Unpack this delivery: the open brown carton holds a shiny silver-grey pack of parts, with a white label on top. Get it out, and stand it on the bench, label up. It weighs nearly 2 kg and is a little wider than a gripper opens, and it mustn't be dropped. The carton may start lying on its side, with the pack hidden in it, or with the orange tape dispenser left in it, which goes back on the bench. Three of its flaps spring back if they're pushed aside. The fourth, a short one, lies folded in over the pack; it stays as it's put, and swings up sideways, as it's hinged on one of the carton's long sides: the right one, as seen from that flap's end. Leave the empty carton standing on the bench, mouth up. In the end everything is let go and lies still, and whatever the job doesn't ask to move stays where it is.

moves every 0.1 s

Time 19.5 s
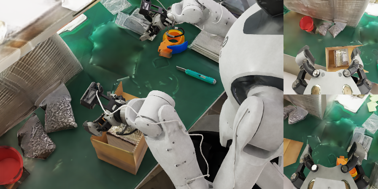C560 R497752477420559512517503599121e618746457 L461719362429561535543498590121e545726289

R498498497499499501500e499500501
R493492490498498503500e497500504
R486484480496496505500e493499509
R481476469494493507500e489498515
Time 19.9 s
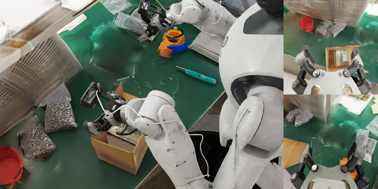C560 R493748471417555506512509599121e616746459 L461719362429561535543498590121e545726289

R478470460493490509500e486497519
R478467453491488509500e484495522
R481465447489487508500e482493525
R486466443489487507500e481490528
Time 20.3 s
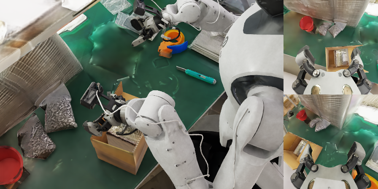C560 R485736451412544484495524597121e610744468 L461719362429561535543498590121e545726289

R493469441488486505500e480488529
R499475441488486501500e480485530
R505482446489487498500e479482531
R510489450490488495500e481480532
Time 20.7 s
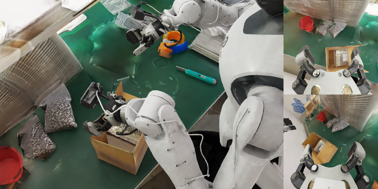C560 R486727428417539460478542588121e603738480 L461719362429561535543498590121e545726289

R515498457491490491500e483477531
R518506465493492489500e485475530
R521514474495494487500e488474529
R523521483496497484500e491473527
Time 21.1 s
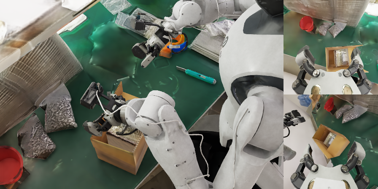C560 R494730414430547447479557579121e597728492 L461719362429561535543498590121e545726289

R523525492498499483500e493473525
R523527499500500483500e495474522
R523527505501502483500e497475520
R522526509502504484500e498477517
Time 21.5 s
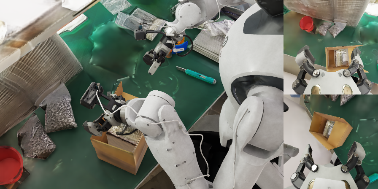C560 R503741414443563447496562578121e595718500 L461719362429561535543498590121e545726289

R521524512502504485500e500479514
R519521512502503487500e501482512
R515517512503503489500e501485509
R511512510502503492500e501490506
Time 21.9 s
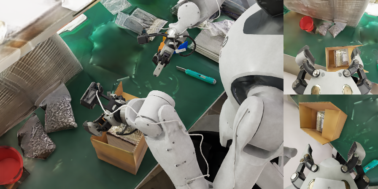C560 R511749418453573451510559580121e596712504 L461719362429561535543498590121e545726289

R506507507501502496500e501494504
R502503504e501497502
hold
hold
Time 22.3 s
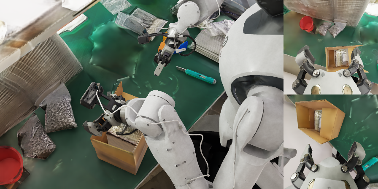C560 R512750419454575452513559580121e596711505 L461719362429561535543498590121e545727289

hold
hold
R501501500500500500460 L508505503504503493480
R501501500500500500460 L517509507507506487480
R501501499500500500460 L518510505508506484486e500493490
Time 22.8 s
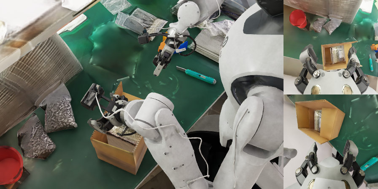C560 R512750419454575453513559580083e596711505 L466722365440567544548486587102e545727290

R501501499500500500462 L519510505509506484500e499489486
R501501499500500500474 L516510502508505485500
R500500500500500500488 L518511504508505484500
Re497494503 L518511506508505484500e502495492
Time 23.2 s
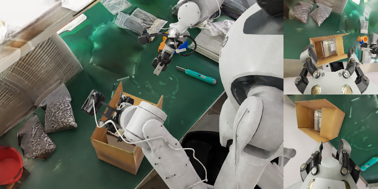C560 R512751419454575452513559580052e596710505 L475726367461572557549464579101e546725287

Re497493503 L518511506508506484500e502491488
L518513504507506484500
L519513505508506484500
L519511506509506484500e504496494
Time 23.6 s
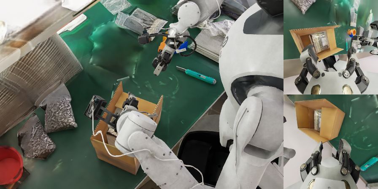C560 R512751419454575453513558580052e596709506 L483730371484571569546444569101e547725285

L519511506509506484500e502492489
L518514504507506484500
L519514506507506483500
L519515507508506483500e501498498
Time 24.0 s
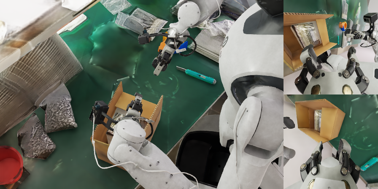C560 R512750419454575453513559580052e595709506 L491734374506563578537426557101e548724284

Re497493503 L518518508509507483500e500496495
Re497492503 L514529506505504489500
L512534508502502494500
L509524506501501497500e503495492
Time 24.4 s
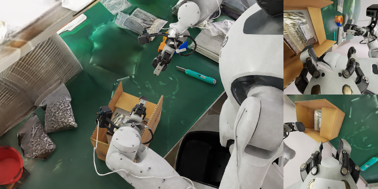C560 R512751419454575453513558580052e595707507 L497744377519555581530418549101e549724283

L506524506e500491489
L505533504
L507536507
L507535508e501502501
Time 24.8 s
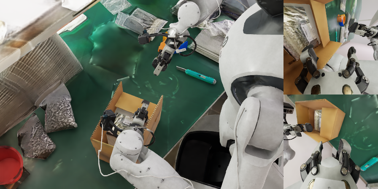C560 R512750419454575453513559580052e595707507 L498756379519555581530418549101e550723282

Re497493503 L507535510e500501501
Re497492503 L507533507
L508521515
L510512522
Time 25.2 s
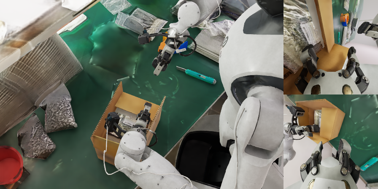C560 R512751419454575453513558580052e594705507 L501766384519556581529418549101e551725284

L512504526
L513503526
L511496521499498499500
L508489517498496499500
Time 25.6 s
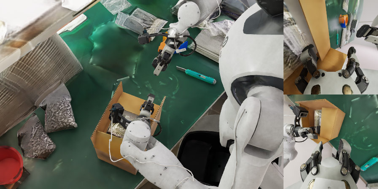C560 R512750419454575453513559580052e594705508 L504765393517557581527419551101e551728287

Re497493502 L500476512498492500500
Re496492503 L494467511498488501500
L497474508499492502500
L495476509499493501500
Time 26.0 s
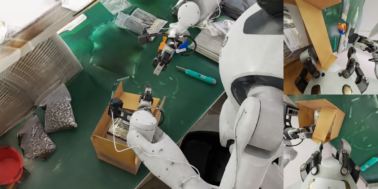C560 R512751419454575453513558580052e594703508 L501757395504560580520421559101e551728288

L490473511498489500500
L487469512499489501500
L484471514499490501500
L480473516498489501500
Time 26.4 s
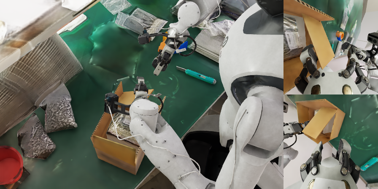C560 R512750419454575453513559580052e593703508 L493747399490564576508424565101e547729292

Re497493502 L481475515498490501500
Re497492502 L480478516499492501500
L476481518499492501500
L475483518499493500500
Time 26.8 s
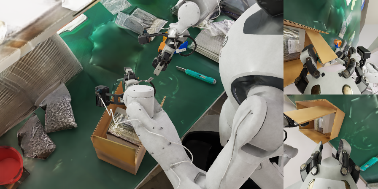C560 R512751419454575453513558580052e593701509 L483740404479567571499427568101e539730300

L474487518500497500500
L471492516e480497525
L469496513e482496522
L478497510
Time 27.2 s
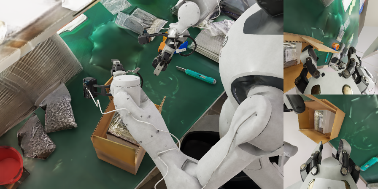C560 R512750419454575453513559580052e593701509 L472737409478567571498427568101e532729309

Re497493502 L482500507
Re497492502 L486504507
L487504506
L489503505
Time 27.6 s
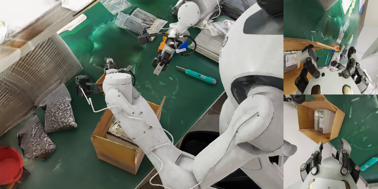C560 R512751419454575453513558580052e592699509 L467738412478566571498427568101e529727312

L491503504
L493502504
L494502504e500502509
L493502503e500502510
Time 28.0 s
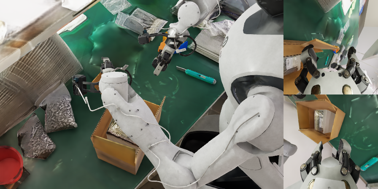C560 R512750419454575453513559580052e592699509 L464739413478567571499427568101e528727315

L494501503
Re497493502 L494501502
Re496492502 L496500502
L498500501
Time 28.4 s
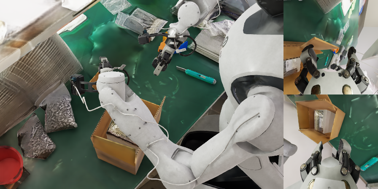C560 R512751419454575453513558580052e591698510 L462740414478567571498427568101e527727316

hold
hold
hold
R498501496501500500500 L509504489498505503460
R495501492502500501500 L519508478496511506460
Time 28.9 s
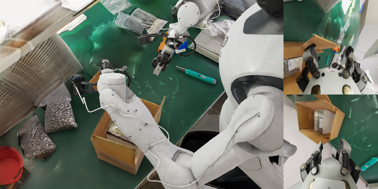C560 R511751419453575454513558581052e590698509 L464740411479567571504428569080e528727313

R496500491 L518510479496509505464
R496500491501500501500 L519510480496509505483
R495501491502501502500 L523510476495512506493
R496500491 L518509479496509505500
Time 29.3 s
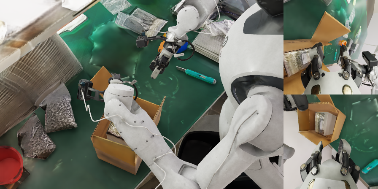C560 R509751416451575456512556582052e587699508 L471743404484569570519432571054e531726304

R497501491501499501500e487495497 L518509479496509505500
R495501491502500501500e484493496 L522510476495511506500
R496500493 L517509479496509505500
R496500492502499501500 L518508479496509505500
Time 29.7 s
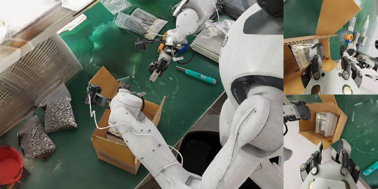C560 R507751413450575457511555583052e581698506 L479747395488572568535439571054e535724294

R495501491502500501500 L521509475495511506500
R495500491 L517508479496509505500
R495503488501500501500e484496494 L515513479497507504500
R493505485e480496491 L515518476497508504500
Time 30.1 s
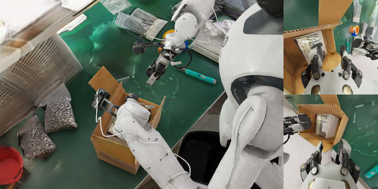C560 R505752409449575459511553584052e576699503 L485751386491575566549445568054e540721285

R496504487502499501500 L513516480497505502500
R494506485 L508519481
R492510480 L506524479
R494511479e479500486 L506526479
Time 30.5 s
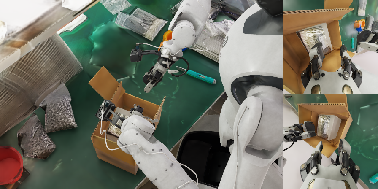C560 R502754402448575459511553584052e569701498 L489759378492575565552447567054e546719279

R494516477e478499483 L503523477
R489519475 L499521474
R494514481 L497514480
R496515484 L497510483
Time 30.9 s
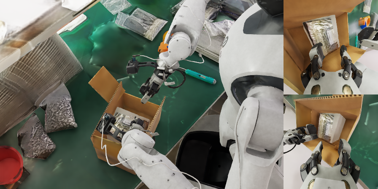C560 R499760394448575460510552585052e562702492 L489766371492576565552447568054e551717275

R494516484e485499486 L496507484
R496517483e484496485 L495508483
R496511490 L497508487
R497510493 L497505490
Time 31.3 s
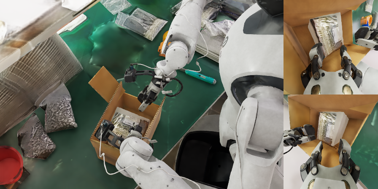C560 R497765389448576459510552585052e557702487 L487768366492576565551447568054e552715273

R497509493 L496504491
R499510493e491494493 L496504492
R499508494e490491494 L497503493
R498506496 L498502494
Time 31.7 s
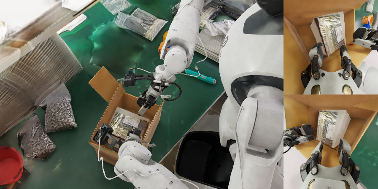C560 R496768386449576459511553584052e555701485 L486770363492576565551447568054e552714273

R498505496 L498502494
R499505496 L498502495
R500506496e493493495 L498502495
R500505497e493491496 L498502496
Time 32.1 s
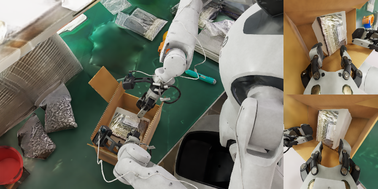C560 R496770385449576459511553584052e553700483 L485770361492576565551447568054e552714272

R499502499 L498501497
L499500498
hold
hold
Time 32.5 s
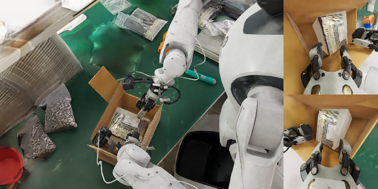C560 R495770385449576459510552585052e552699482 L485770361492576565551447568054e552714272

hold
hold
R500505501 L499505500500501500500
R499510501500501500500 L499510501
R496515501 L496515505
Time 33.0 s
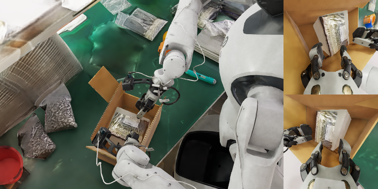C560 R495773385448575460511552584052e552700482 L484773361492576565552448568054e552715273

R493517499 L495517508
R490516498 L494514511
R489513497 L494512512
R491510494e493499489 L497509513
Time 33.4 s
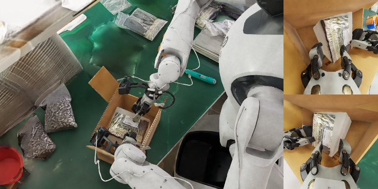C560 R491778384448576460511552584052e551702478 L482778365492576565552448568054e550719277

R493508492e493499489 L501507512
R495505490 L507508512
R496502486 L511510513
R498499484 L514508514
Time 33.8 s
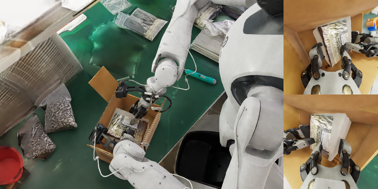C560 R488781383448577462512550585054e549702475 L480778367489576564552450569054e549720279

R498495482 L517505517501502498500
R499490481497499501500 L518500519502503497500
R499485480497498501500 L519496520503503497500
R498477478496498501507 L520487521503504497500
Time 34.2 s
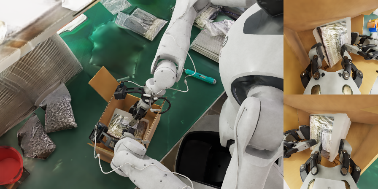C560 R488781382449578464514548586056e548701473 L480778368488578562550451571057e549720279

R498468476496498502500 L521479522503505497506
R496457476495499503500 L518469521504506498500
R494448476494499505500e492480498 L514460521506506500500
R494441476493499505500e492475500 L513453520506506500500
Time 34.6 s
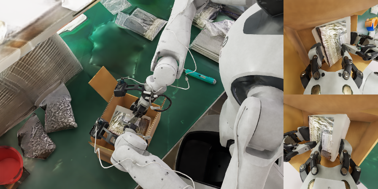C560 R489773382451580467517547587058e546697473 L482769368490579561550451571059e548718278

R495438477494499506500 L514450520506507499500
R495436477494499505500 L514448520506507500500
R494435477493498505500 L513447520506506500500
R494437477493497505500e493465499 L514449519505505500500
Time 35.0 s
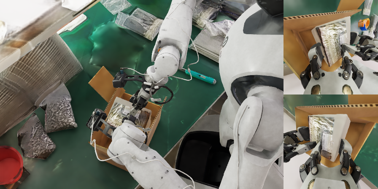C560 R489757382450581468519546587059e545690475 L482753368492579561551451570060e544714276

R495439477493497506500e493461498 L514451519505505500490
R496446480493497506490 L515459521505505500490
R498453481493497506490 L517466523505505499490e487487498
R502461489493497505504e503473506 L521474531505506499490e486489500
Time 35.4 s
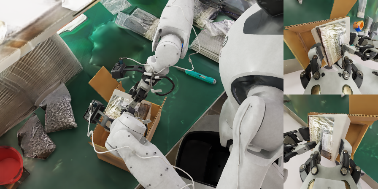C560 R489745383449580468519547586058e545679478 L482741369491578562551450570060e540710275

R505467496494497505500e506469510 L524480538504506500490
R508475506495497504500 L529488548504505499504
R510479512494497504490 L531492554505505499500
R511482515494498505490 L533493558504506500500
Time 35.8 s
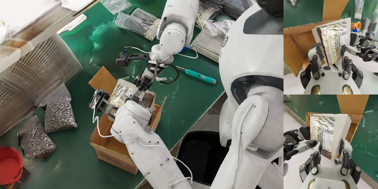C560 R493743393450580468519547587059e551672486 L486739379491578562551450570059e536711279

R511482515494498505490e521480524 L533492557504506500500e480510525
R508481508494497505504e518477517 L531491550504506499500e482506521
R509481510494497505500 L532491551504506499490
R510482513494497505500 L534491554504506500490
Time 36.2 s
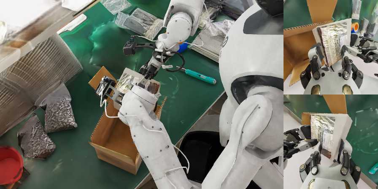C560 R499742405449580467519547586058e559667495 L490740391491578562551450570060e531713285

R509483513495497504500 L534491554504506500490
R508483512495497505500 L534490553504506499504
R509483514494497505500 L535490555504506499500
R509484513494497504500 L535492554504506499500
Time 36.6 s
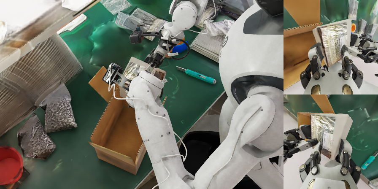C560 R504742417450580467519547586059e571665504 L495740404491578562551450570060e526717294

R508484514495497505500e531492516 L534492554503505500490
R507484515495496506500e534494516 L534492555503505500490
R505484511495496505500 L532492551503505499490
R501488511495496505500 L528495551503505499490
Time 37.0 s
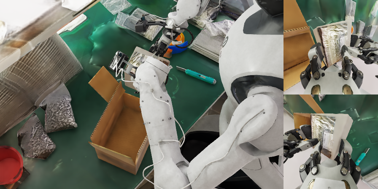C560 R508743428450580467519548586059e583664509 L499741415490578562551450570060e523719304

R498491513495495505490 L525498552504505499490
R497492511495496504490 L524498550503505500504
R497498508495496504490 L524504547503506499500
R496504506495495505504 L524510546503506499500
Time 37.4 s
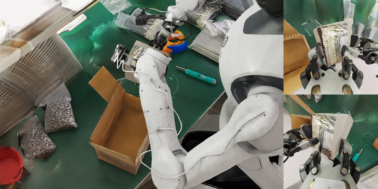C560 R508747440449579466518548586058e592666512 L499745427489577562550450571061e522722314

R498503502496496504500 L526509542503506499490e509515535
R499508497496496504500 L527514536503506499490e513517529
R497514494495494505500 L525519533504506498490
R498512492495495504490 L526517531503506498490
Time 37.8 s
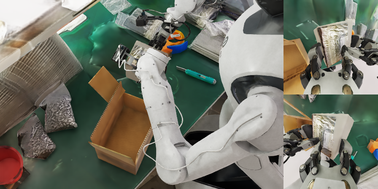C560 R508757447449579466518548586059e594670513 L499755434489578562550451571060e526726321

R498514488495496504490e496512500 L526518527503506498490
R496517486495495505504e492514499 L524521525504506499504
R497511483495495504500 L525515522504506498500
R496511480495495504500 L524515519504507498500e516512510
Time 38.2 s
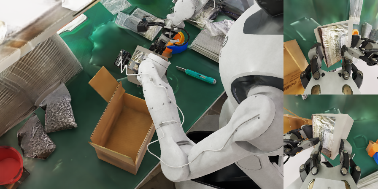C560 R509768450449579466518548586058e592674513 L500767437488578561550451572060e530730324

R495516478495495504500 L522520517504507498500e518513509
R496518478495495504500 L523522516504506497490
R496515479496495504500 L522518514504505498490
R495507481496496504500 L519510514505505499504
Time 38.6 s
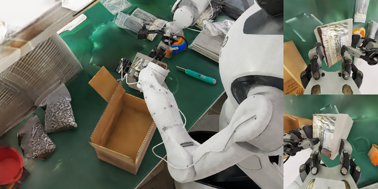C560 R509779451449579466517548586059e588678512 L500778437488578562551451571058e535733324

R496504482495496503500 L520506513504506498500
R499501483495495503500 L519507509503505497500
R501501483495495503500 L517509504502504497500
R502500487495496502500 L515509499502504497500
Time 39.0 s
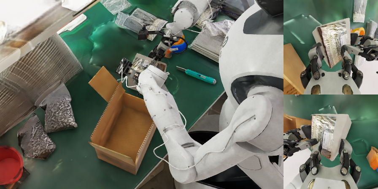C560 R508782452447577465515549586059e587679512 L500779438489576564553450569058e536734324

R504501491496497501500 L513509495501503496500
R506499494497497501500e508505502 L511507492500503496500
R508496497496497501500e513504503 L507503492500502498500
R508497500497498500500 L501500493
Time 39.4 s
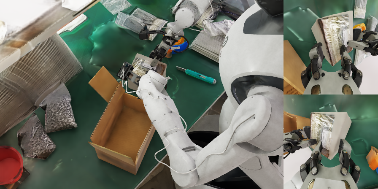C560 R510782453447576462513552585054e590681512 L502782435493575565553447566054e537734320

R504498500 L499500496
R502498502 L499499497
R503499504 L499498496
R503499506 L498498494
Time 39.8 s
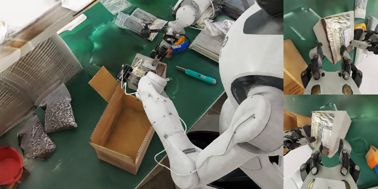C560 R511781453448576461512552584053e592680513 L502781433493575565553447566054e537734319

R503498506 L498498494
R502498506 L499498495
R502499503 L499500496
L500501498
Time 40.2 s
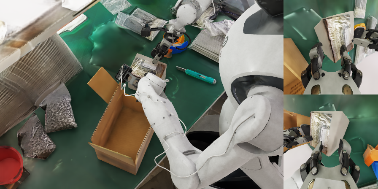C560 R512781455448576461512552584053e594680513 L501780432493575566553447566054e536734318

L500501498
L500501498
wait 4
R501488503 L499486498
R501476505 L499471498
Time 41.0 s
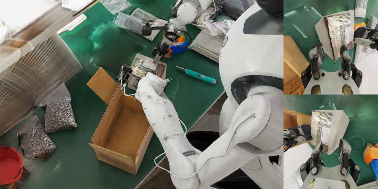C560 R513778456448576460512552584053e596679514 L501778430494576564552447567054e536733317

R502469507 L498459500
R504469507 L501456502
R512472508 L506454499
R519474508 L510450497
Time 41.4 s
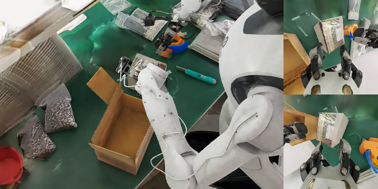C560 R517767458448576461512552585053e608677515 L503762429494576564552447568054e532730315

R517481505 L509460498
R510486503 L506472500
R507491502 L505482500
R506494503 L504484501e501501504
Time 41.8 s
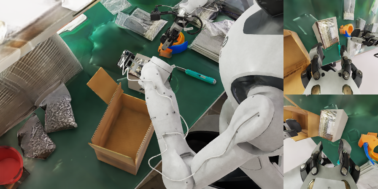C560 R521762460448576460512552584053e618679514 L505753427493576565552448567054e530728314

R504495502 L503487501e501502505
R503496502 L504489502
R503496501 L504491502
R503496502 L503491502
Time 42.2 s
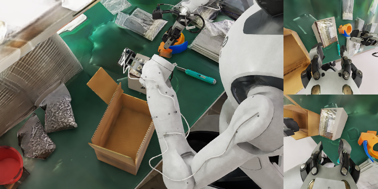C560 R523761460448576460512552584053e622680513 L506750427494576565552447567054e530729315

R502496502 L502490501
R502496502 L502490501
R501497501 L501493502
R499498501 L501496502
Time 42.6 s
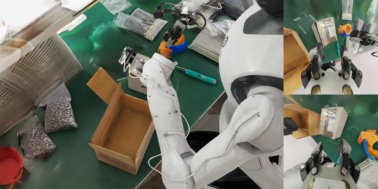C560 R524760460448576460512552584053e624681513 L506748427493576565552447567054e529728315

R499499501 L501497502
L501497502
L501497502
L501497502
L501497502
L501498502
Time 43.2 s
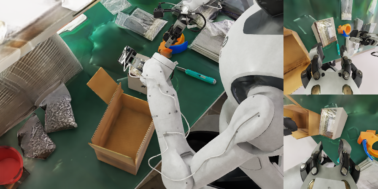C560 R524760460448576461512552584053e624681513 L506747427493576565553447567054e529728315

hold
hold
hold
hold
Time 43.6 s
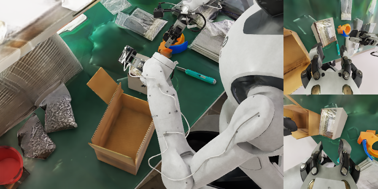C560 R524760460448576461512552584053e624681513 L506747427493575565553447566054e529728315

hold
hold
hold
hold
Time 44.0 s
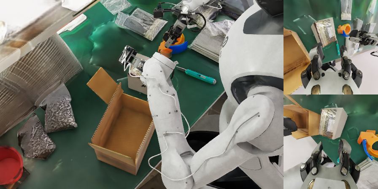C560 R524760460448576461512552584053e624681513 L506747427493575565553447566054e529728315

hold
hold
hold
hold
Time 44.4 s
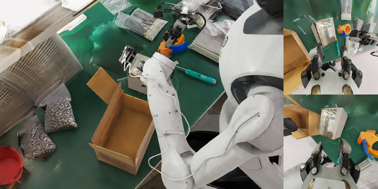C560 R524760461448576461512552584053e624681513 L506747427493575565553447566054e529728315

done
